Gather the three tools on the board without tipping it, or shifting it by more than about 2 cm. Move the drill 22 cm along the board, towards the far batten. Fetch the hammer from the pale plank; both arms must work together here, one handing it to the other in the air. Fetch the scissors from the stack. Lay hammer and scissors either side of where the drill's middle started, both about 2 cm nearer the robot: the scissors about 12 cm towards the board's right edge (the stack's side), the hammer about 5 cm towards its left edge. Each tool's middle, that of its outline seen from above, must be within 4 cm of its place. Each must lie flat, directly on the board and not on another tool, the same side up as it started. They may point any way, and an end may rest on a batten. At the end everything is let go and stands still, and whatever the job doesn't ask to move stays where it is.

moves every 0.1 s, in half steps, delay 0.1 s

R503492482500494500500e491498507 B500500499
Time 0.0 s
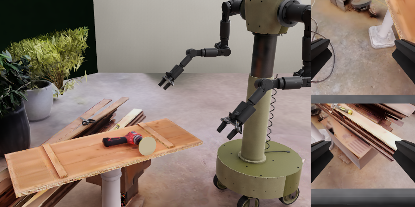C520 R510675816433569473463500593078e631616868 L585678622435571472461501592078e709617667 E500545

R517472434501474498500e467494526 L503504497
R542452390506448496500e437484547 L503504499
R578442373511430493500e414472564
R624454393519418490500e403456577
R662476439526414486500e403442581 L503502497
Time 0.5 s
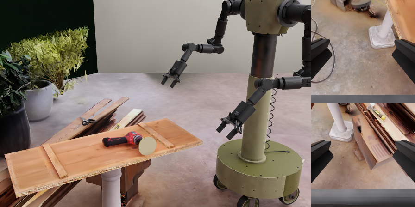C520 R526664790456575450422496563078e618610879 L584678622435571472461501592078e709617667 E500545

R676496498532418482500e411434577
R667506546535428481500e424432570
R633506565530446483500e445440554
R580504554519468490500e472462534
R529502524506488496500e491484514
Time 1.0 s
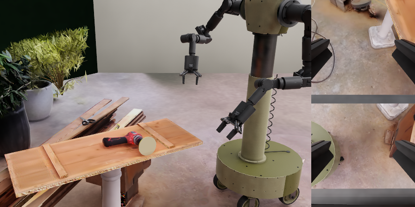C520 R563664797496590457400499509078e600597895 L584678622435571472461501592078e709617667 E500545

R508502507
R505502504
R503502503
R503502503
R505502504
R504502501
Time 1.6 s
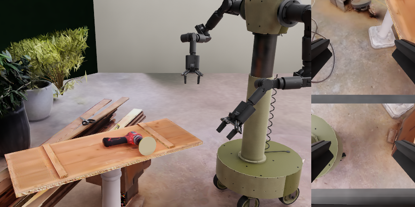C520 R564663797496590457400499507078e599596896 L584678622435571472461501592078e708617667 E500545

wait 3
B505501503
B510502506
B515502508
B518503509
B519504510
B519504511
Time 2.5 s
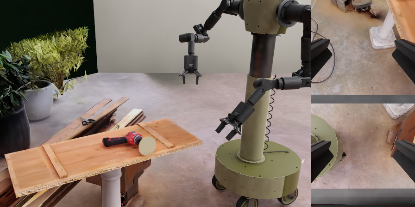C520 R560664794497590457400499506078e594596893 L583678619436571471460501592078e707617666 E500545

B518504511
B518504511
B518504511
B518504511
B519504511
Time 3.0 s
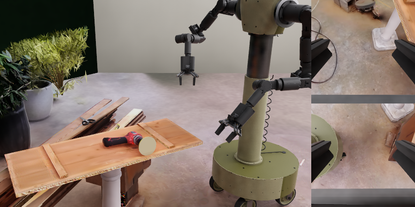C520 R554664787498590457400499503078e586596888 L581678613436571469458501591078e704617663 E500545

B519504511
B519504511
B519503511
B519503511
B518503511
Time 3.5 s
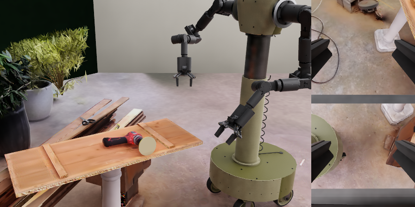C520 R548664781499590457400499501078e577596882 L580678607437571468455501589078e701617661 E500545

B518504511
B518504510
B519504511
B519504511
B519504511
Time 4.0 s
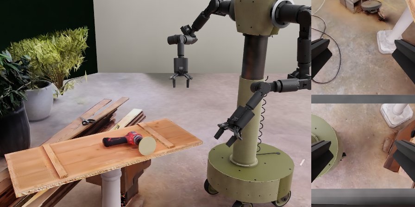C520 R543664774500590457400499498078e569596876 L579678601438571466453501588078e699617658 E500545

B519504511
B519504511
B519504511
B519504511
B518504511
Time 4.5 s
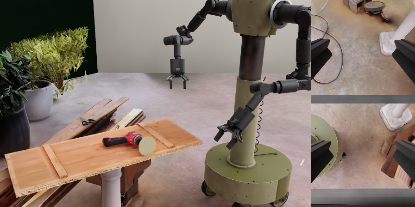C520 R537664767501590457400499495078e560596870 L578678595439571464451501587078e696617655 E500545

B518504511
B518503511
B519503511
B519503511
B519504510
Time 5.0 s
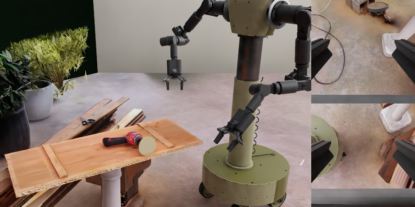C520 R532664760502590457400499493078e553596863 L577678590440571463448501586078e694617652 E500545

B519504511
B519504511
B519504511
B519504511
B518504511
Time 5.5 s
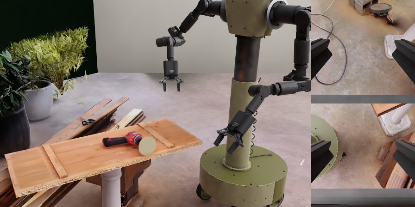C520 R527664753504590457400499490078e545596856 L577678583441571461446501584078e692617650 E500545

B518504511
B518504511
B519503511
B519503511
B519503511
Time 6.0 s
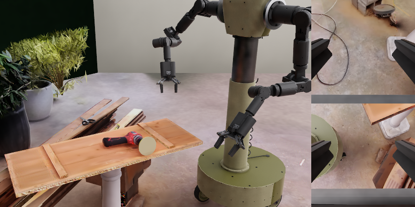C520 R522664745505590457401499488078e537596849 L576678578442571460444501583078e689617647 E500545

B519504511
B519504511
B519504511
B519504511
B519504510
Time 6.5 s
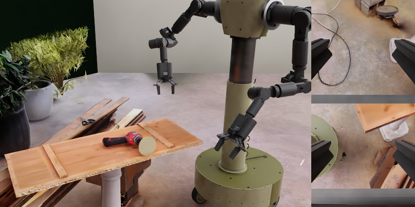C520 R517664738506590457401499485078e530596842 L576678572443571458442501581078e687617644 E500545

B519504510
B519503511
B518503511
B518503511
B518504511
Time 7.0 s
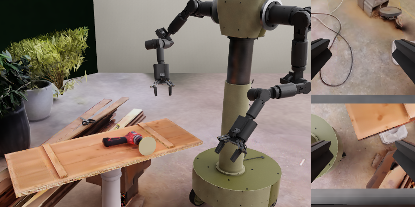C520 R513664730507590457402499482078e522596835 L576678566444571457440501580078e685617641 E500545

B519504511
B519504511
B519504511
B519504511
B519503511
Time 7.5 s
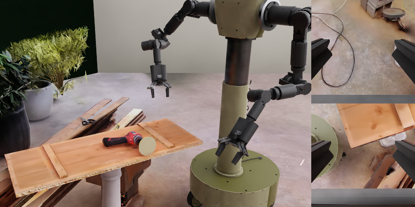C520 R508664723508590458402499480078e515596828 L576678560445571455437501578078e683617637 E500545

B519503511
B519503511
B519504511
B519504511
B519504511
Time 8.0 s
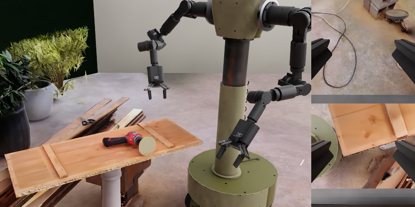C520 R504664715509590458403499477078e508596820 L576678554447571454435501576078e681617634 E500545

B519504510
B519503510
B519503511
B519503511
B519504511
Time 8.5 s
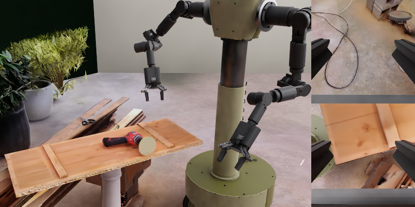C520 R500664707510590458403499475078e502596812 L576678548448571452433501575078e679617631 E500545

B519504511
B519504511
B518504511
B518503511
B518503511
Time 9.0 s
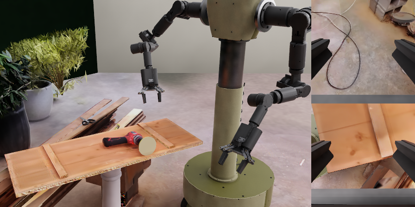C520 R497664699511590458404499472078e495596804 L577678542449571451431501573078e678617628 E500545

B519503511
B519504511
B519504511
B519504511
B519503511
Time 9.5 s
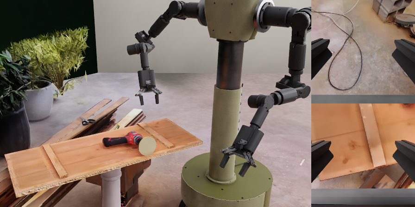C520 R493664691513590459405499469078e489596796 L578678536450571450430501571078e676617625 E500545

B519503510
B519503511
B519504511
B519504511
B519504511
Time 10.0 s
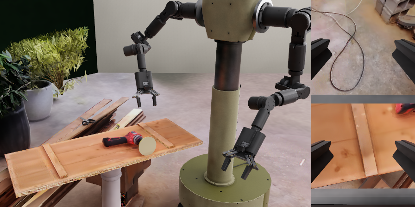C520 R490664683514590459406499467078e483596788 L579678530452571448428501569078e675617621 E500545

B519503511
B519503511
B519503511
B519504511
B519504510
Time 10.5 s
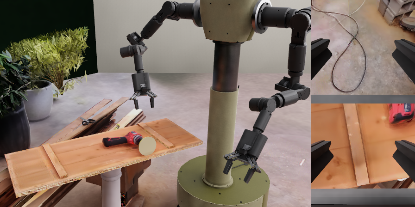C520 R487664674515590459407499465078e477596779 L580678524453571447426501567078e673617618 E500545

B519504510
B519503511
B519503511
B519503511
B519503511
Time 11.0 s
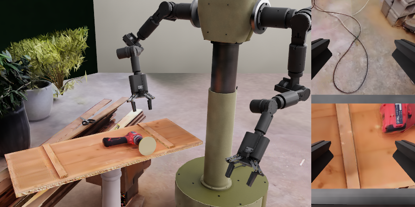C520 R484664666516590460407499462078e472596771 L581678518455571446424501565078e672617614 E500545

B519503511
B519504511
B519504511
B519504511
B519503511
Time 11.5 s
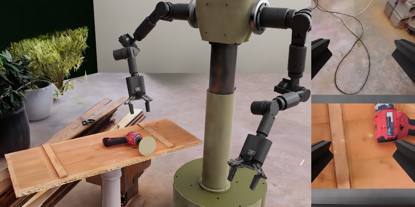C520 R482664658517590460409499460078e466596762 L582678512456571445423501563078e670617611 E500545

B519503511
B519503511
B519503511
B519503511
B519504511
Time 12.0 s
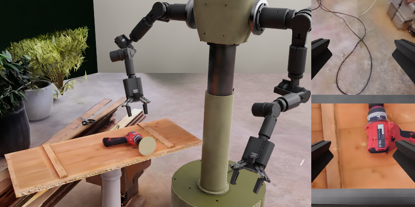C520 R479664649518590461410499457078e461596753 L583678507457571444421501561078e669617607 E500545

B519504511
B519504510
B519503510
B519503511
B519503511
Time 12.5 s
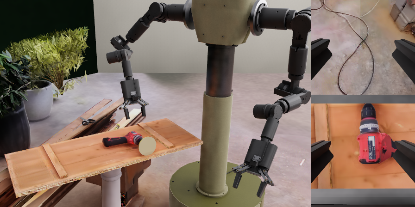C520 R477664641519590461411499455078e457596744 L585678501459571442419501559078e668617604 E500545

B519503511
B519503511
B514503508
B509502505
hold
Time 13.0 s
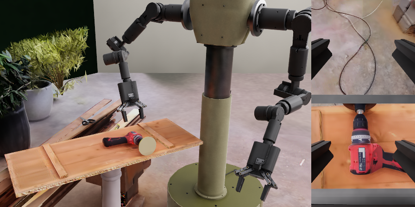C520 R476664633520590462412499453078e453596736 L586678496460571442418501557078e667617601 E500545

hold
hold
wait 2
R505528494500498500500e511510494
R516586488500490500500e532528486
R523596490500488500500e538532487
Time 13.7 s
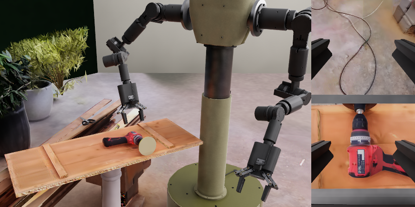C520 R477672632521590463414499449078e454597735 L587678496460571441418501557078e667617601 E500545

R516546498e518516491
R504510499
hold
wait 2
R502508496
R504516492
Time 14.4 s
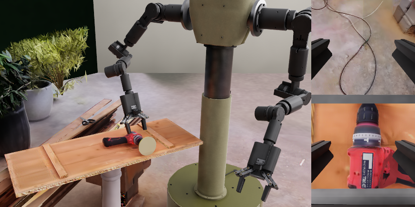C520 R479679631522590464415500447078e458601733 L587678496460571441418501557078e667617601 E500545

R502520489
R503524488
R505524486
R503516490
R503516490
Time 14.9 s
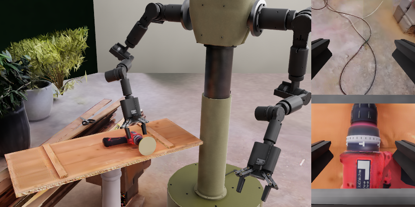C520 R480685628522590463415500447078e461603730 L587678496460571441418501557078e667617601 E500545

R504522489
R504524489
R501518492
R501516492503500500500
R504518492
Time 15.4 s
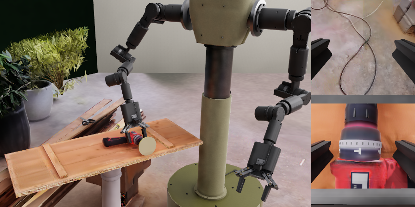C520 R480690626522591464415500448078e463604728 L587678496460571441418501557078e667617601 E500545

R504510492500500500460
R500502497500500500460
R500500500500500500460
R498500501500500500460
R498500501500500500460
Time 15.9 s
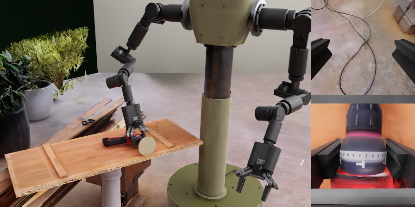C520 R482691624523590464415501447049e464605726 L587678496460571441418501557078e667617601 E500545

R500500500500500500460
R500490500
R500480500
R497464500
R494450495
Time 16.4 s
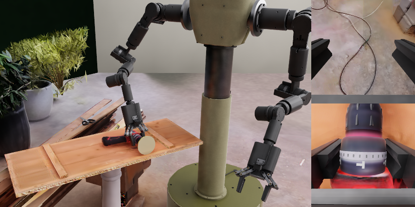C520 R480689627522592466415501448049e463604726 L587678496460571441418501557078e667617601 E500545

R491456492
R488468491
R494484495
R499494496
hold
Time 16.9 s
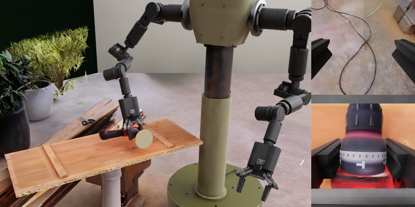C520 R478682626522592466415501448049e460603724 L587678496460571441418501557078e667617601 E500545

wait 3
R489500488498506501490e502502496
R454506462500520503490e504504479
R411514432499540506490e508504454
R382514409496554505490e512504436
R365512404498562504490e516502421
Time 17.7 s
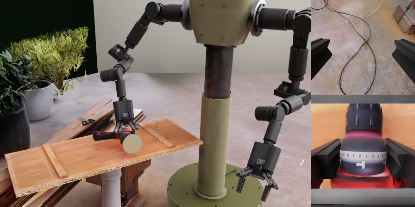C520 R461685613509592461404498474049e462603716 L587678496460571441418501557078e667617601 E500545

R368510407497568502490e520496410
R382510416496566501490e522490409
R404510429497560500490e522484409
R431508442499552498490e521478414
R457506452498540497490e520478427
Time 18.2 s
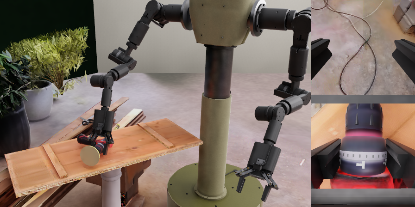C520 R432689593484591462406498534049e467601695 L587678496460571441418501557078e667617601 E500545

R476504465499528498490e518482447
R490502480499516498490e510488467
R496500491e503494488
hold
hold
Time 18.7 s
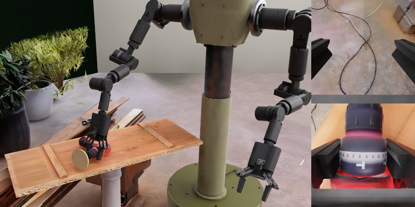C520 R430689588481591463412501547049e470598685 L587678496461571441418501557078e667617601 E500545

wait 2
R500502500
R500506500
R500506500
R500506500
R500506500
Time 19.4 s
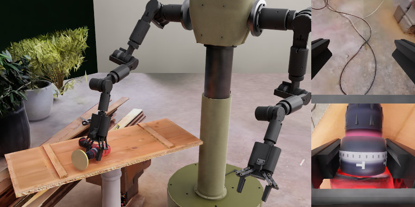C520 R429690588481591463412501547049e470597685 L587678496461571441418501557078e667617601 E500545

R500506500
R500508500
R500508500
R500508500
R500508500
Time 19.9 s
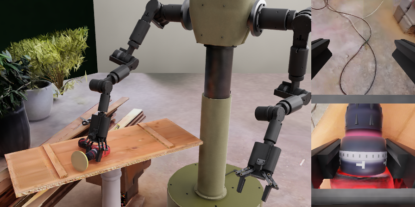C520 R429691587481591462412501547049e470597684 L587678496460571441418501557078e667617601 E500545

R500500500
R500500500
R500504503
R502504503
R501502502500500500530
R501502502500500500530
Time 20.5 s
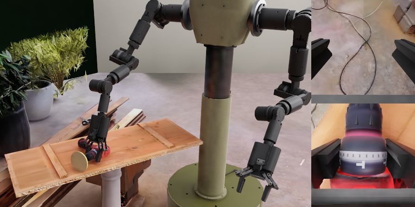C520 R429691587481591462412501547050e470597684 L587678496460571441418501557078e667617601 E500545

R500502500500500500528
R500502500500500500511
hold
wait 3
R503482508
R509464516
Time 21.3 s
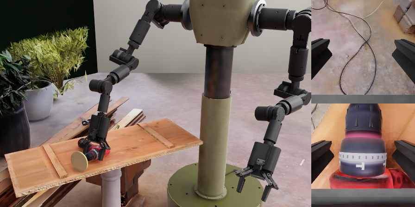C520 R429690586481590462411501547077e469598686 L587678496460571441418501557078e667617601 E500545

R513444528
R518428537
R519424538
R518422537
R514438529
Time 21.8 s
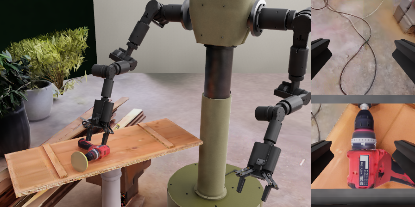C520 R433670595480590462412501547077e467601695 L587678496460571441418501557078e667617601 E500545

R510458523
R504480509
hold
hold
hold
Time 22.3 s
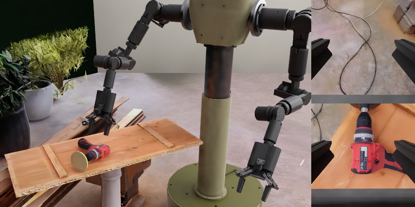C520 R435664597480590462411500546077e464601700 L587678496460571441418501557078e667617601 E500545

hold
B499496495
B496492490
B494487486
B492484485
B492483483
B492482483
B492483483
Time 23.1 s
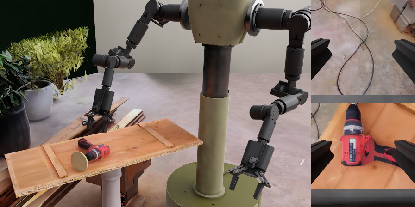C520 R430664607479590462413500549077e463601707 L579678500459571443420501560078e663617603 E500545

B492482483
B492483483
B492483483
B491483483
B491482483
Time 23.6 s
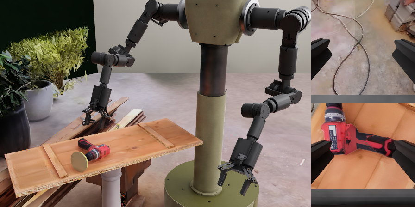C520 R425664619477590463415500553077e462601718 L569678506456571444422501563078e657617605 E500545

B491482483
B492482483
B492483483
B492483483
B492483483
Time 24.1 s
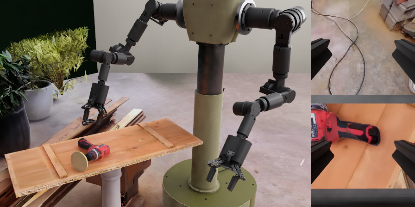C520 R420664632476590464417500556077e461601729 L559678513454571446425501566078e651617609 E500545

B492483483
B492483483
B494487488
B496491492
B498495496
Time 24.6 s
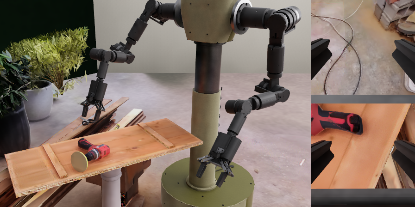C520 R415664643475590465419500559077e460601738 L551678520452571448427501569078e646617611 E500545

hold
hold
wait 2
R503506508e501502504
R509524528503498494500e507510518
R516548555504496490500e516520535
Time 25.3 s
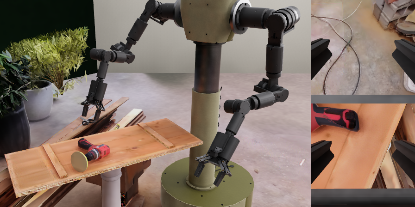C520 R416667646476591466419501559077e462603743 L550678520452571448428501569078e646617611 E500545

R525564580504494487500e526528556
R531576606506490486500e536532572
R534582628508490486500e542530586
R537580648508490486500e546524599
R536574664507486490500e552518610
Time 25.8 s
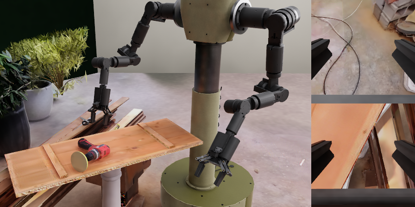C520 R424687676491595470414508551077e471609762 L550678520452571448427501569078e646617612 E500545

R536562675507484493500e555508615
R533548681508484494500e555496615
R530532681510482498500e551484614
R527516675510478501500e548472611
R523502662509474503500e543464604
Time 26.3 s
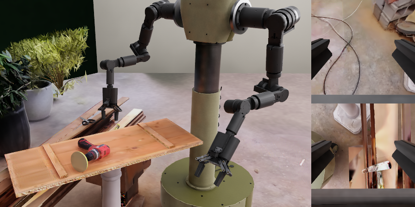C520 R432698724499597476406507534077e484607791 L550678520452571448427501569078e646617612 E500545

R520490645509474506500e538458593
R518482624509474506500e532456582
R515480602507476504500e522458566
R512480579506480503500e516462552
R510482555506484503500e512470537
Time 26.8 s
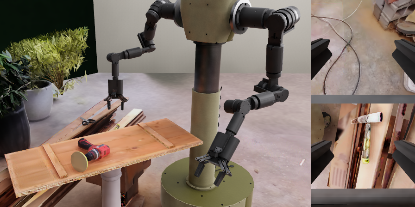C520 R436693755499598483401501512077e492598811 L550678520452571448427501569078e646617612 E500545

R506488531503490503500e507482521
R503496511e504494507
hold
hold
hold
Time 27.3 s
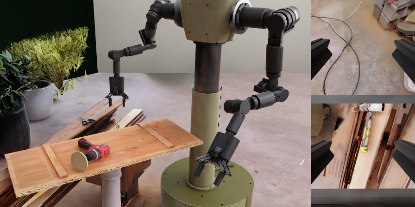C520 R437692759499599484400500507077e493594815 L550678520452571448427501569078e646617612 E500545

hold
R497504500e499500499
R490512504503504503500e497498500
R480522509504510507500e497496503
R473534516506512511500e497492506
R466540520506512514500e494490509
R463544523506514517500e493488507
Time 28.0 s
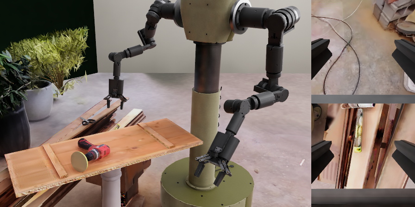C520 R431698761490599487402492516077e492593816 L550678520452571448427501569078e646617612 E500545

R461546526504514521500e492488509
R462546524503510523500e490486510
R468544522500508523500e487484510
R473538516497504523500e487484510
R482534510495500520500e487484510
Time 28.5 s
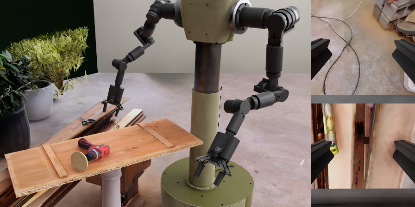C520 R423707767472596492406475524078e490590818 L550678520452571448428501569078e646617611 E500545

R500500500500500500500 B500500500
R500500500500500500500
R486508497497500509500
R499504499
hold
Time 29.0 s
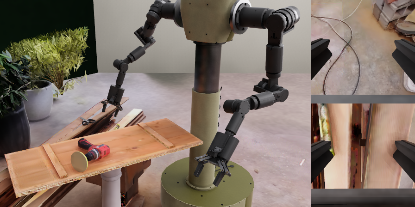C520 R422708766468594489408472526078e491590819 L549678520452571448428501569078e645617611 E500545

Re492496503
Re492494503
hold
hold
hold
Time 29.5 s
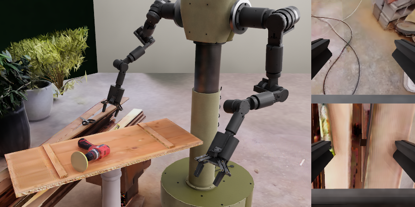C520 R422708766468594489408472526078e491589819 L549678520452571448428501569078e645617611 E500545

R504492499
R510484496
R517486494500500500492
R523490494500500500492
R521492493500500500494
R521498493500500500487
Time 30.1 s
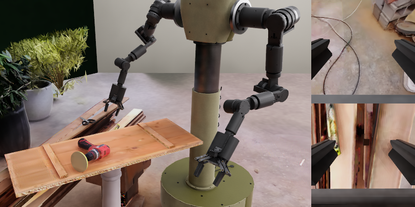C520 R426705765468594489408471525068e494589820 L549678520452571448428501569078e645617611 E500545

R525502491500500500488
R528502491500500500491
R515502496
R513508498496498501496
R517514497492496503500
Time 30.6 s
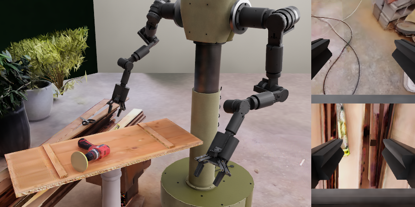C520 R430705762467593488408470525054e498589820 L549678520452571448428501569078e645617611 E500545

R520514497493496502500
R500500500500500500500
R500500500500500500500
R503506497
R507506501
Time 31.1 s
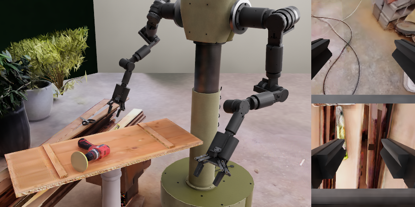C520 R430706762465592484408469523050e499588822 L549678520452571448428501569078e645617611 E500545

hold
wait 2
R506492500
R510482498
R518486495
R524490493
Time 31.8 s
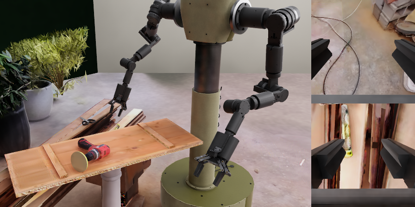C520 R433704761466593485408470524050e501588822 L549678520452571448428501569078e645617611 E500545

R521492493
R524498493500500500490
R525502491499500501490
R524502493499500501493
R514502497
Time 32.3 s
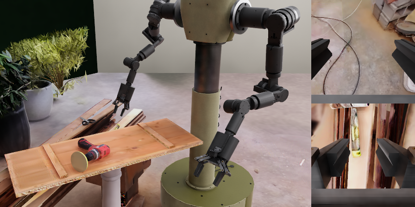C520 R439703760465592485408469524038e507588822 L549678520452571448428501569078e645617611 E500545

R509508503494498503500
R507514507492494506500
R507514510493494507500e517488508
R509512508493496507500e517490505
R507508504494498503500
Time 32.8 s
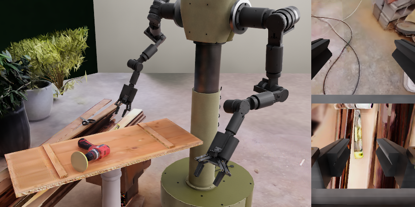C520 R441706761461589478409465522038e510585824 L549678520452571448428501569078e645617611 E500545

R504506504497498503500
R503508506494496506500
R502510507493496504500
R503508506496498504500
R501506504496498504500e497496503
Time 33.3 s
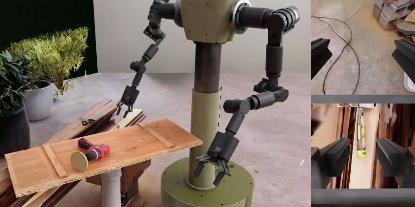C520 R441708762458586472410462521038e509583826 L549678520452571448428501569078e645617611 E500545

R501506504494496503500
R503506503
R503506503497498503500e496498501
R503506503
R501504504497498503500
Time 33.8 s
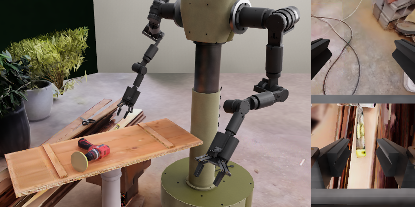C520 R443710764456585469410461520038e507582826 L549678520452571448428501569078e645617611 E500545

R500504503
R501504501497498503500
R501504501496498504500
R503506503
R501506504496498501500
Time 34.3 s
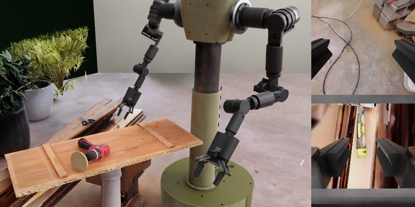C520 R443711765454582466411459520038e506581827 L549678520452571448428501569078e645617611 E500545

R501504504
R501504504497498503500
R501504501
hold
hold
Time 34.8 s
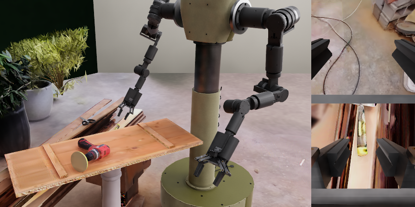C520 R443712765453581464412458520038e504581827 L549678520452571448428501569078e645617611 E500545

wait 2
R499502499
R497504497
R497506497
R497506497
R497506497
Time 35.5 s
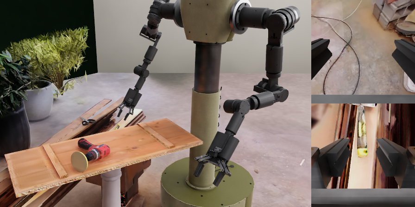C520 R443713765454581464411458520038e503582826 L549678520452571448428501569078e645617611 E500545

R497506497
R497504497
R497504497
R497506497
R497506497
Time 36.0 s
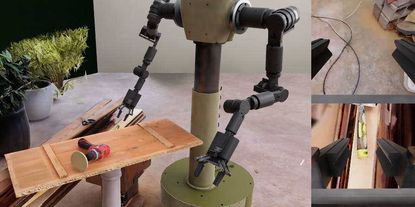C520 R442714764454581464411458520038e502583825 L549678520452571448428501569078e645617611 E500545

R496506499
R497506497
R497506497500498500500
R497506497
R496506496
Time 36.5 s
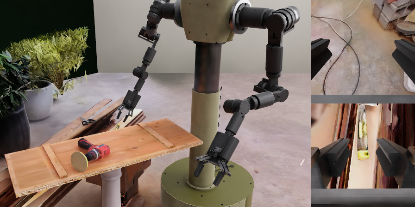C520 R441716763454581463411458519038e501584824 L549678520452571448428501569078e645617611 E500545

R497506497
R496506499
R497506497
R497506497
R497506497
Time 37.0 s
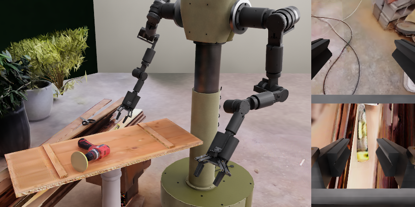C520 R441717763454581463411458519038e499585823 L549678520452571448428501569078e645617611 E500545

R497504497
R497504497
R497506497
R497506497
R497506497
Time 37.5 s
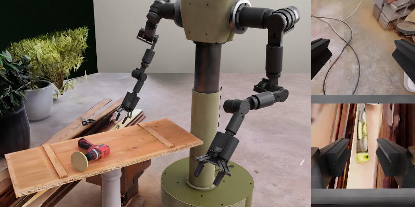C520 R440718762454581463411458519038e498586822 L549678520452571448428501569078e645617611 E500545

R497506497
R496506496
R497506497
R496506499
R496506499
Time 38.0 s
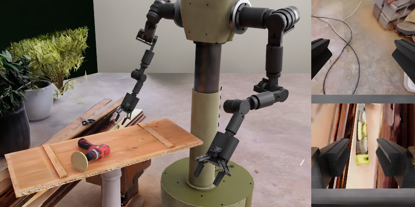C520 R439720762454581463411458519038e497587821 L549678520452571448428501569078e645617611 E500545

R497506497
R497506497
R497506497
R496506496
R497504497
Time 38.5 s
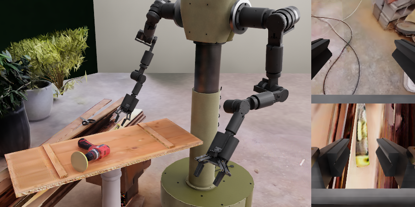C520 R438722761454581463411458519038e496589820 L549678520452571448428501569078e645617611 E500545

R497504497
R497506497
R497506497
R497506497500498500500
R497506497
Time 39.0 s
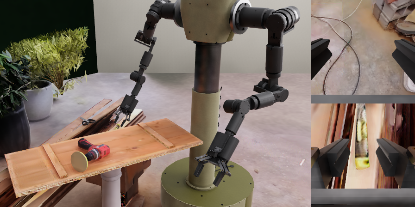C520 R438723760454581463411458519038e494590819 L549678520452571448428501569078e645617611 E500545

R496506496
R496506496
R497506497
R497506497
R497506497
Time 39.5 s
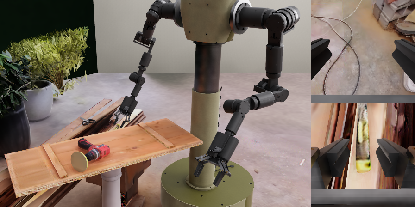C520 R437725760454581463411458518038e493591817 L549678520452571448428501569078e645617611 E500545

R497506497
R497506497
R496506499
R497504497
R497504497
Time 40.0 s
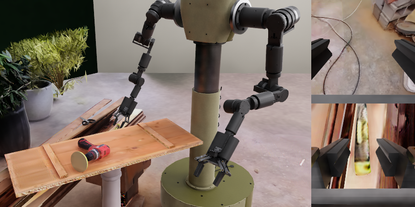C520 R435726759454581463411458518038e492592816 L549678520452571448428501569078e645617611 E500545

R497506497
R497506497
R497506497
R497506497
R497506497
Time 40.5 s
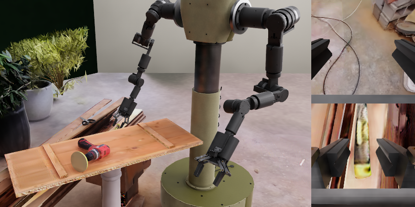C520 R435727759454580463411458518038e491593815 L549678520452571448428501569078e645617611 E500545

R500500500
R500500500
hold
R500500500
R501498501
hold
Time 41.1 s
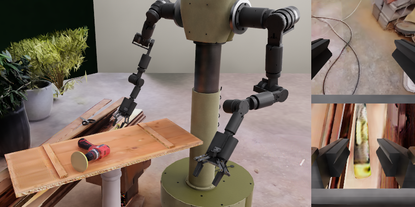C520 R435727759454581463411458518039e491593815 L549678520452571448428501569078e645617611 E500545

hold
hold
hold
R500500500500500500462
R500500500500500500461
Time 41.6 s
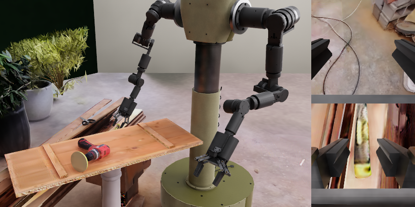C520 R436727759455581463411458518027e491592815 L549678520452571448428501569078e645617611 E500545

R501500501500500500474
R499500501500500500478
R500500500500500500478
R500500500500500500478
R504484499
R508466497
R513444498
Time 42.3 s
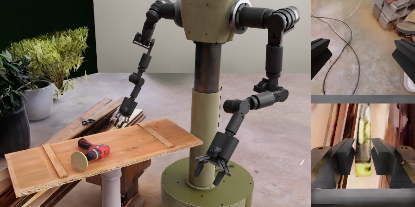C520 R437724758455581463411458517024e494590818 L549678520452571448428501569078e645617611 E500545

R517426497
R510424490500498500490
R501428484500494500490
R480430469500486500490
R463432455500480500490
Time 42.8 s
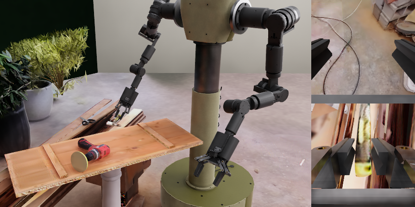C520 R437704754457581461410458512024e496580826 L549678520452571448428501569078e645617611 E500545

R454430447500478500490
R452430446500478500490
R454432447500478500490
R454432447500478500490
R454432447500478500490
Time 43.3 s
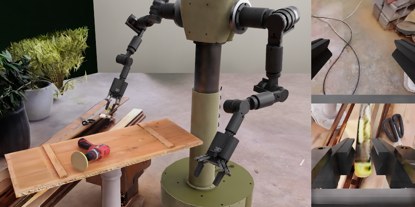C520 R423685740465581453410458495024e473567828 L549678520452571448428501569078e645617611 E500545

R457434447500476500490
R470448457501480499490
R474458466499492496490
R487478482
R497496497
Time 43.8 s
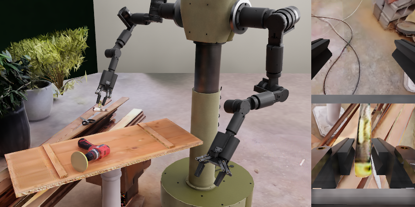C520 R415672728473581448412458481024e461559825 L550678520452571448427501569078e646617612 E500545

hold
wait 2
Re500502500
R500502500e503504500
R499504501501502499490e506508500
R496506501500504497490e507512499
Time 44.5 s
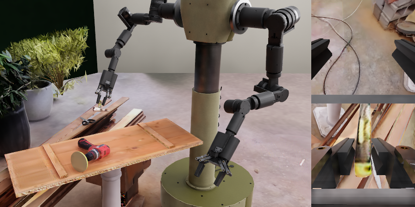C520 R415673729473581448411459482024e461560825 L550678520452571448427501569078e646617612 E500545

R497508500500504497490e510516498
R501510496499506496490e511520497
R504512487499506496490e511526494
R510516479499506493490e510532490
R514514466497504492490e510538484
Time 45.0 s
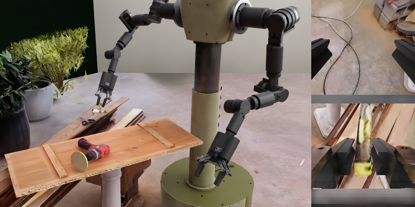C520 R416677727474583450408463486024e464566823 L550678520452571448427501569078e646617612 E500545

R521514453496502490490e508542480
R529514439493500490490e505546474
R537510425490498487490e503548469
R544504409490496487490e497550460
R553498392490492487490e492552451
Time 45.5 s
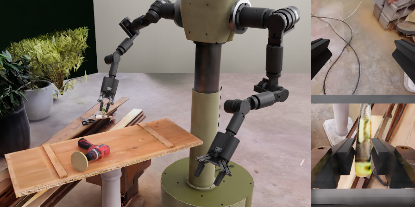C520 R425680711483582445405472488024e464578815 L550678520452571448427501569078e646617612 E500545

R559490379489486489490e487550442
R566478369489484489490e479546435
R572468366490480490490e474542427
R575460363489474494490e468534421
R579452368490472499490e464526417
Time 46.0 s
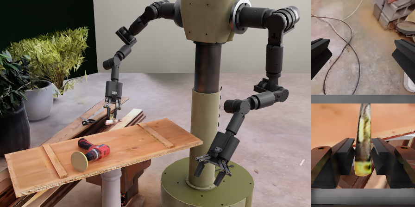C520 R443675677501577436405480475024e459589798 L550678520452571448428501569078e646617612 E500545

R581444375492470500490e459518413
R578442386493468504490e458508411
R577442399494466509490e456498410
R571442410496466510490e456490410
R563444427499466513490e458480414
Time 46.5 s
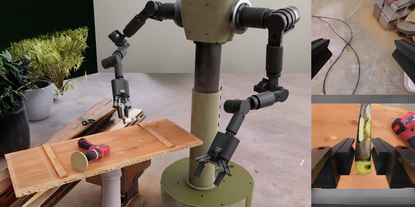C520 R464661649517575436418475449024e448590776 L550678520452571448427501569078e646617612 E500545

R553450440500468517490e461474420
R543456450499472518490e464468425
R535462461500474520490e467464434
R525468471502476521490e471464441
R517474480502478518490e477464449
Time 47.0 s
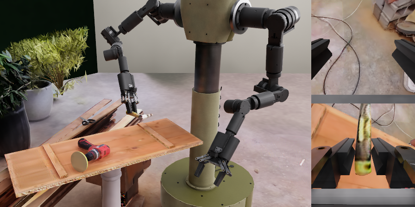C520 R474650638520578441438463430024e440583758 L550678520452571448427501569078e646617612 E500545

R510480484502482516490e480466458
R506484489502486516490e485472466
R503488491500490511490e490480476
R503492494500494506490e494488486
R501496499e497494492
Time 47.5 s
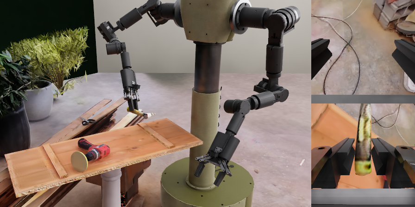C520 R475647635517581444450458424024e436577750 L550678520452571448427501569078e646617612 E500545

hold
hold
hold
hold
hold
hold
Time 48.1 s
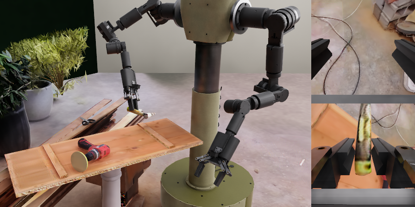C520 R475647635517581444451458424024e435576749 L550678520452571448427501569078e643617611 E500545

hold
L483498512503504500500e491500497
L433492543508512500500e469500489
L374476586516524501500e439500477
L329454632520540503500e415494467
L308426676521554501500e396486460
L311398713516568498500e381472456
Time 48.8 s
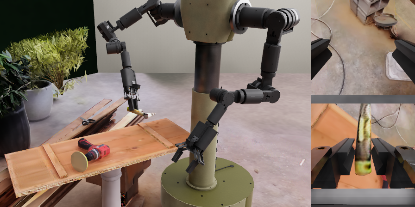C520 R475647635517581444451458424024e435576749 L516669549441577475451490587078e628614605 E500545

L340378735507580496500e375460456
L388372740500588492500e375448459
L440378724491588489500e382438466
L485394690484582490500e399436474
L514418646480572492500e421442481
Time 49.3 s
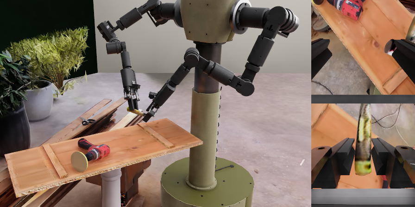C520 R475647635517581444451458424024e435576749 L490637610448583521529494596078e599603595 E500545

L525444597482554493500e439450488
L519470549489530494500e465470493
L506488517494510497500e484486499
L500498503
L500500500
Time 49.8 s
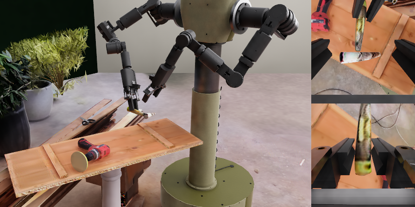C520 R475647635517581444451458424024e435576749 L494630624457587525553501585078e588595593 E500545

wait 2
L486524509e501502501
L463572523e503506508
L463580523e503508511
L485540510e501504507
L497508503
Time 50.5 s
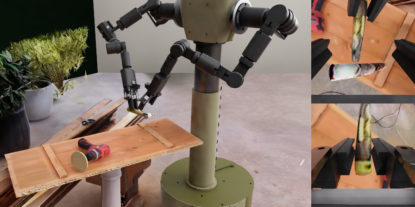C520 R475647635517581444451458424024e435576749 L488643628458587525553501585078e588596594 E500545

hold
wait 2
L497506500500502500489
L494512500500504500489
L494510500500504500492
L496508499501504501479e498490476
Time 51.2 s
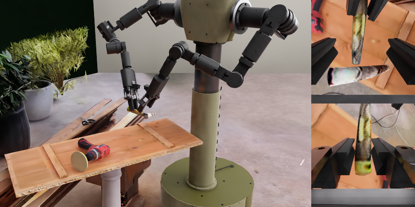C520 R475647635517581444451458424024e435576749 L487644627458587526555502584065e588595594 E500545

L496508499501502501480e500488475
L496508499500502500486
L497508500
L497506500500502500500
L497506500
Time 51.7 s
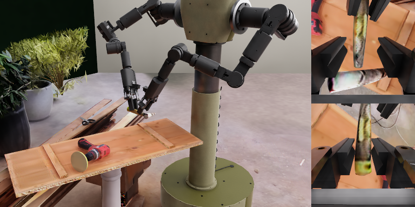C520 R475647635517581444451458424024e435576749 L486646627458587527556501583043e588594591 E500545

L497506500501502499500
L497506500e496492490
L497506500500502500500
L497506500
L497506500500502500492
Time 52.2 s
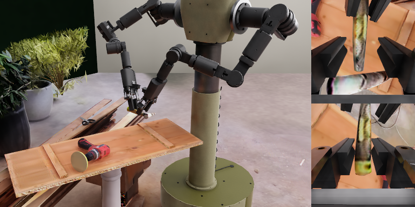C520 R475647635517581444451458424024e435576749 L485647628459587528558501582043e587593590 E500545

L497504500500504500492
L497506500500502500494
L497506500
L497506500500502500500
L497504500
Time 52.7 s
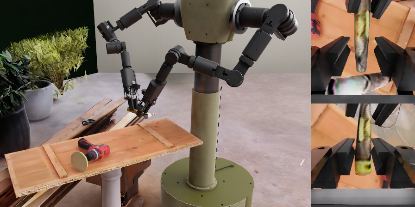C520 R475647635517581444451458424024e435576749 L485649627460587529559501580035e587592590 E500545

L499502501500500500465
L500500500500500500465
L500500500500500500477
L500500500500500500479
L501500501500500500479
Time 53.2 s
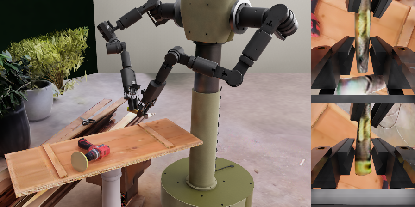C520 R475647635517581444451458424024e435576749 L484649627460587529560501580021e586592590 E500545

L500500500500500500479
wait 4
R500500500500500500522
R500502500500500500522
R500502500500500500520
R500500500500500500506
hold
hold
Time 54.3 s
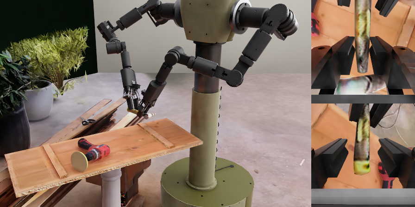C520 R475646635517581444451458424043e435575751 L484650627460587529559501580021e587592590 E500545

hold
R497484511
R493468521
R486448537
R482432550
R483442540
R488458530
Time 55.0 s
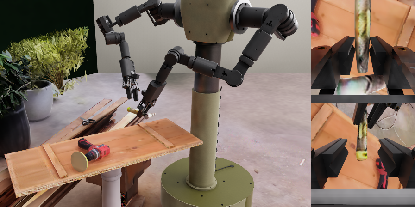C520 R473632643518580443451457424043e431568756 L484650627460587529559501580021e587592590 E500545

R493480516e489472511
R497496503e494484500
hold
hold
hold
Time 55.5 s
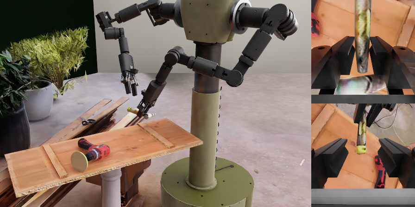C520 R472629646518581443451457424043e429564759 L484650627460587529559501580021e587593591 E500545

L497508497500496500490e501502501
L491526489500486497490e504508510
L486548478500474497490e506516520
L480566469500464497490e510522527
L481578468499458496490e512524534
L486584469499456499490e513524538
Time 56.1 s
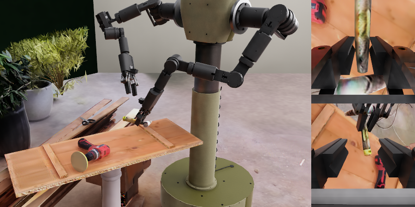C520 R472629646518581443451457424043e429564759 L480663620456588517535499594021e588596595 E500545

L491584475499460501490e516526538
L498580482499464501490e515524539
L501568490497470503490e513520538
L501556499497478503490e510516532
L503542506500484503490e507510524
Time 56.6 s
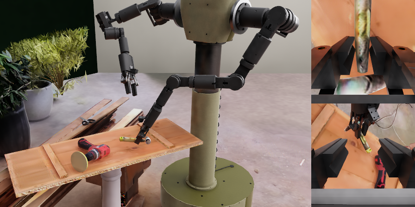C520 R472629646518581443451457424043e429564759 L480684616452588501503501600021e592601604 E500545

L503524503500492503490e506508514
L501508501e503502506
hold
hold
hold
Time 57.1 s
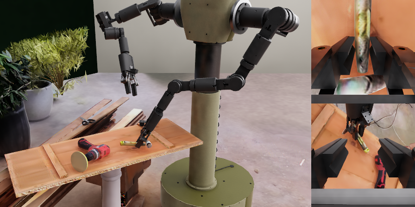C520 R472629646518581443451457424043e429564759 L480686617451587499499501600021e593603607 E500545

hold
L500504500
L500506500
L500506500
L500506500
L499506501
L499506501
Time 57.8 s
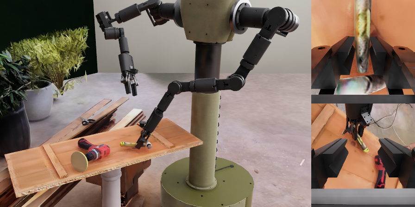C520 R472629646518581443451457424043e429564759 L480688617451587499499501600021e593603607 E500545

L500506500
L500506500
L500506500
L499506501
L499506501
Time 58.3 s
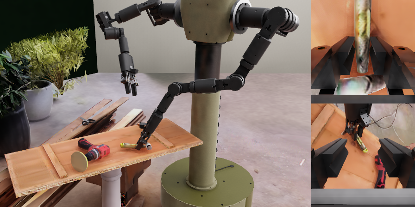C520 R472629646518581443451457424043e429564759 L480690617451587499499501600021e593603608 E500545

L500506500
L499506499
L499506501
L499506501
hold
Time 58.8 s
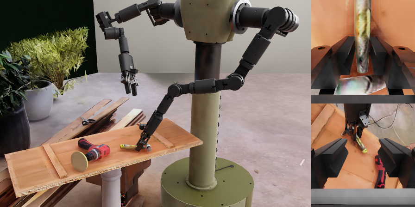C520 R472629646518581443451457424043e429564759 L480692617451587499499501600021e592602608 E500545

hold
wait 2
L500500500500500500519
L500500500500500500519
L500500500500500500518
L500500500500500500506
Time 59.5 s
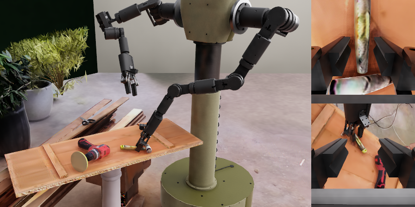C520 R472629646518581443451457424043e429564759 L480691617451587499499501600037e592602608 E500545

hold
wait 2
L504480499
L507462499
L525442488500500500517
L542424483500500500517
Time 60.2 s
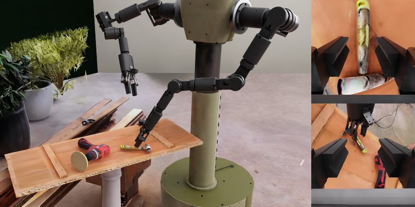C520 R472629646518581443451457424043e429564759 L480681616449586499499501600042e595604606 E500545

L554422480500500497527
L556422480500500497518
L545440482500500500519
L532458487500500500511e523512500
L517478494500500500507e509506508
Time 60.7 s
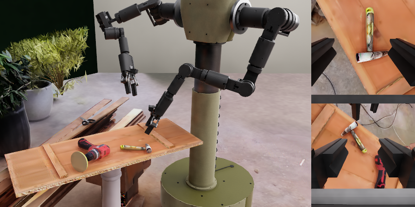C520 R472629646518581443451457424043e429564759 L493664611450587499500501600074e603608600 E500545

L504496499
hold
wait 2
R497500497500502500500e500502497
R489502494501506499500e501504499
R479502490501512496500e501506499
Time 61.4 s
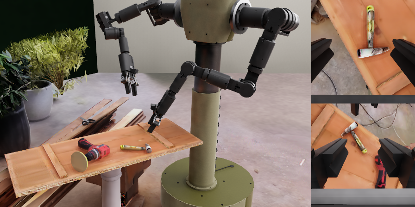C520 R472629645517581443449458425043e429565759 L494663611450587499499501600075e604608601 E500545

R469502486501520493500e504510499
R459504485501526493500e506514497
R449504484503532491500e506516497
R439504482503536489500e507518496
R430506482503540486500e508520497
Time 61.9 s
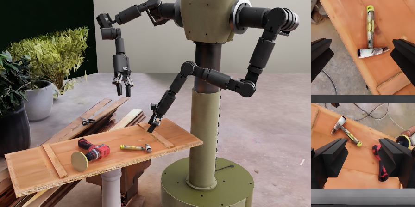C520 R459630641509580441427465441043e431568758 L494663611450587499499501600075e604608601 E500545

R422510485503546486500e510522496
R415512490503552483500e511524497
R409516498503556480500e513526498
R405518505503558480500e513526498
R401522512501562479500e514528500
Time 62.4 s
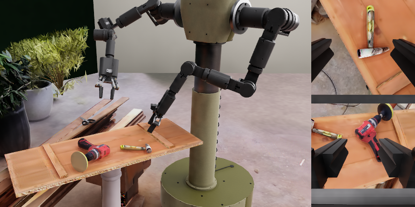C520 R435633639493582443403482486043e434574758 L494663611450587499499501600075e604608601 E500545

R398528524501566476500e516528501
R399534535501568476500e516528501
R400538545501572476500e517530500
R403542556501574473500e518530501
R410548569501574473500e518528504
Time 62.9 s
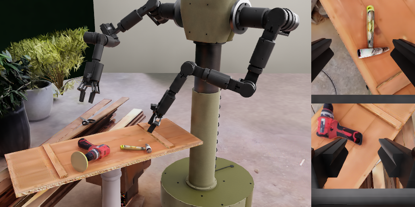C520 R407642649478586454415506552043e438582758 L494663611450587499499501600075e604608601 E500545

R417552579500576475500e520528505
R426554587501576476500e520528505
R436558597501576476500e520526505
R446562604501576476500e520526505
R457564609503574477500e520524505
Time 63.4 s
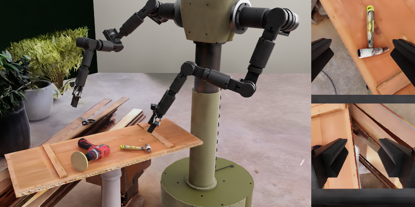C520 R387658674472592473477521595043e443589759 L494663611450587499499501600075e604608601 E500545

R469562609504574479500e520522505
R480560612504572482500e520522505
R490558610505568483500e520522508
R498556610507564484500e517518508
R507550605505562486500e517518508
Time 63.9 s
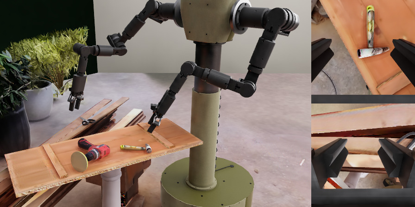C520 R382674704478597494546516588043e448595760 L494663611450587499499501600075e604608601 E500545

R514546597507558487500e516516507
R518542587508550489500e513514507
R521536579507544490500e513512507
R521530570506540491500e511512508
R519524558506534494500e510508507
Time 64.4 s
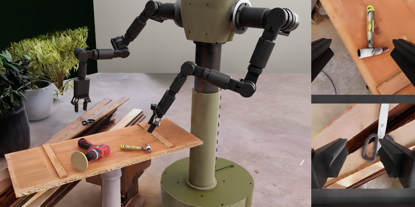C520 R387684727489599508582504557043e452598762 L494663611450587499499501600075e604608601 E500545

R517520545504526496500e509508506
R513514532504518496500e506506503
R507508518503510497500e501502501
R503502506e503502503
hold
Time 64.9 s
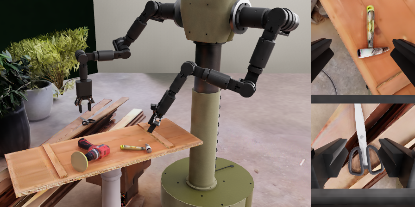C520 R390687734494599512590500544043e453599763 L494663611450587499499501600075e604608601 E500545

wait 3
R496526501500492500500e503502497
R492572503500480500500e507506490
R494578503500480500500e507506487
R499536501500490500500e504504496
R500506500
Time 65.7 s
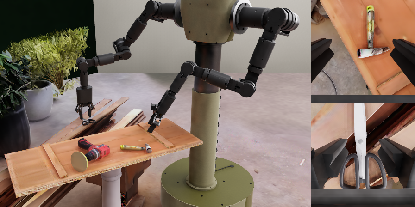C520 R389700736493599512585499553043e454600761 L494663611450587499499501600075e604608601 E500545

hold
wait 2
R499504499
R499506501
R499506501
R500506500
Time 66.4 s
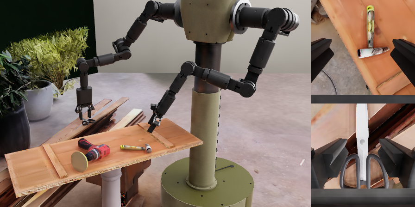C520 R389700736493599511584500554043e454600761 L494663611450587499499501600075e604608601 E500545

R499506499
R499506499
R499506501
R499508501
R499508499
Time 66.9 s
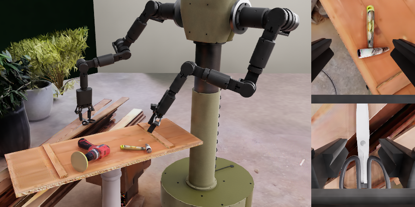C520 R388702736493599511584500554043e454600760 L494663611450587499499501600075e604608601 E500545

hold
R500504500499500501494
R499506501499500501494
R499506501
R499506501
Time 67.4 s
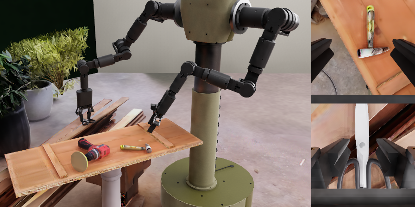C520 R388704736492599511584501554036e454600760 L494663611450587499499501600075e604608601 E500545

R499506499
R499506499
R500504500
R500504500
R499506501
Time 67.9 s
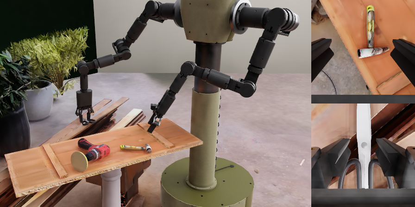C520 R388705736492599511584501554036e454600759 L494663611450587499499501600075e604608601 E500545

R499506501
hold
hold
hold
hold
R500502500500500500464
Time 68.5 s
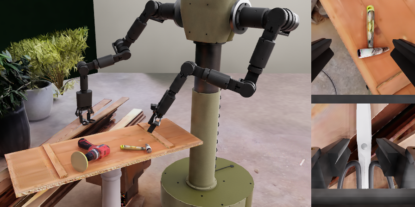C520 R388706736492599511584501554036e454600758 L494663611450587499499501600075e604608601 E500545

R500502500500500500464
R500500500500500500477
R500500500500500500483
R500500500500500500483
R500500500500500500483
R500486500
R500470500
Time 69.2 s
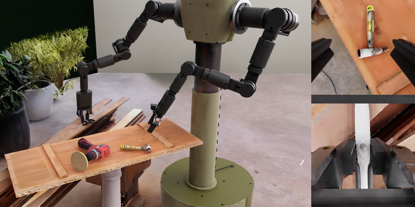C520 R388705735492599511584501554018e454600760 L494663611450587499499501600075e604608601 E500545

R507450493500494500490
R511434486500490500490
R522428474500480500490
R532428464500472500490
R535428461501470499490
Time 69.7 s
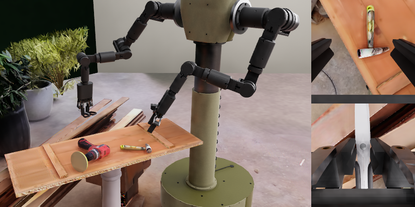C520 R392687729490599509576501565018e454600765 L494663611450587499499501600075e604608601 E500545

R535428459501468499490
R526444467500474500490
R520460477500482500490
R510480490500492500490
R500496497
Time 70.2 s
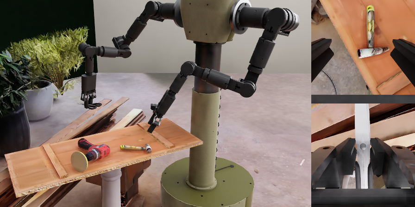C520 R398674722489599507561501579018e453599767 L494663611450587499499501600075e604608601 E500545

hold
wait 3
R506502491500496500490e501502499
R519512469500482497490e503504489
R539524437499464493490e505506474
R557532407496450490490e507508462
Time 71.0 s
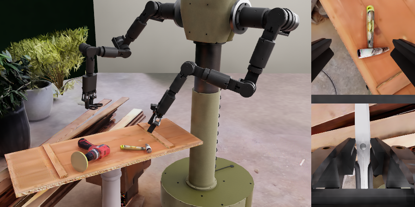C520 R402677716490599507549499587018e454599764 L494663611450587499499501600075e604608601 E500545

R572534386494438492490e508506452
R586532372493428493490e508504446
R599530364494420494490e508502438
R607524361494414497490e508498432
R608516366493410499490e508494432
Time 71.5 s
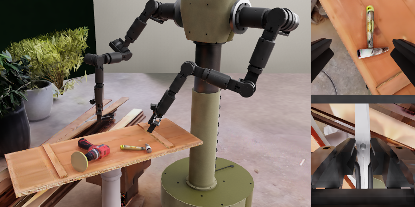C520 R426685682496600497478502598018e456600750 L494663611450587499499501600075e604608601 E500545

R606510377493412502490e508490432
R599504390494416506490e506486436
R591500404494422509490e505484441
R577500421494432509490e506484450
R560498441497442509490e507486459
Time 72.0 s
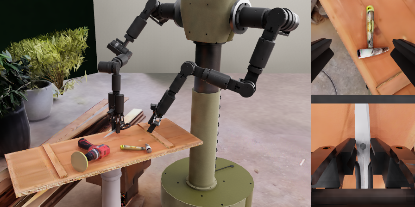C520 R452687654496599489415503553018e458597735 L494663611450587499499501600075e604608601 E500545

R542498460497458509490e504488470
R524498476499478504490e501494484
R508500491500492500490e501498493
hold
hold
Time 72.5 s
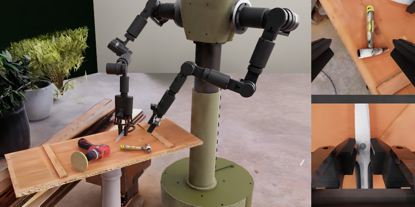C520 R459687647496599487406500534018e459595729 L494663611450587499499501600075e604608601 E500545

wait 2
R500504500
R500510500
R500516500
R501522501
R500518503
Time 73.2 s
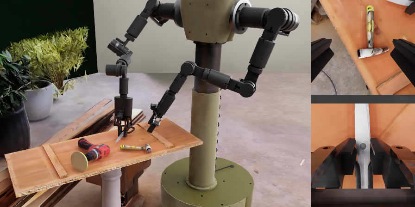C520 R458690648496599487406501534018e459595729 L494663611450587499499501600075e604608601 E500545

R500512500
R500506500499500501519
R500502500500500500519
R500502500500500500517
R500500500500500500506
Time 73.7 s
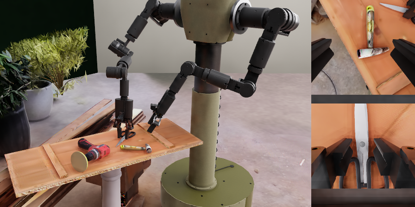C520 R458692648496599487406501534034e460596729 L494663611450587499499501600075e604608601 E500545

hold
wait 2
R501484501
R500466503
R499440516500500500518
R500422525501500501518
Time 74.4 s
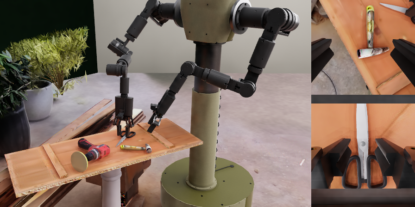C520 R459684649496599486406501534040e457595731 L494663611450587499499501600075e604608601 E500545

R499418533501500501530
R500416534500500500520
R500436528500500500521
R497454520500500500512
R497478511500500500508
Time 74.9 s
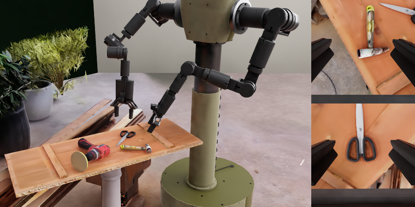C520 R459665656496599487406500534075e450591735 L494663611450587499499501600075e604608601 E500545

R499494501
hold
hold
hold
hold
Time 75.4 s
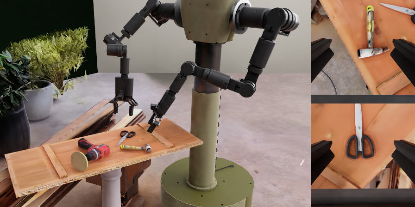C520 R459664656495599486406500534076e449590736 L494663611450587499499501600075e604608601 E500545

hold
hold
hold
hold
hold
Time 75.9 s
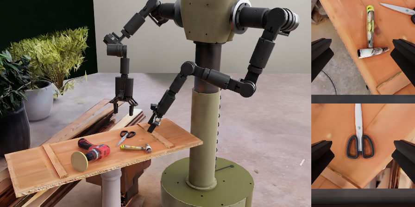C520 R459664656495599486406500534076e449590736 L494663611450587499499501600075e604608601 E500545

hold
hold
hold
hold
hold
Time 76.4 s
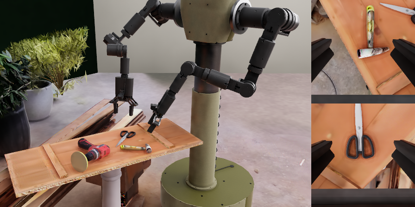C520 R459664656495599486406500534076e449590736 L494663611450587499499501600075e604608601 E500545

done
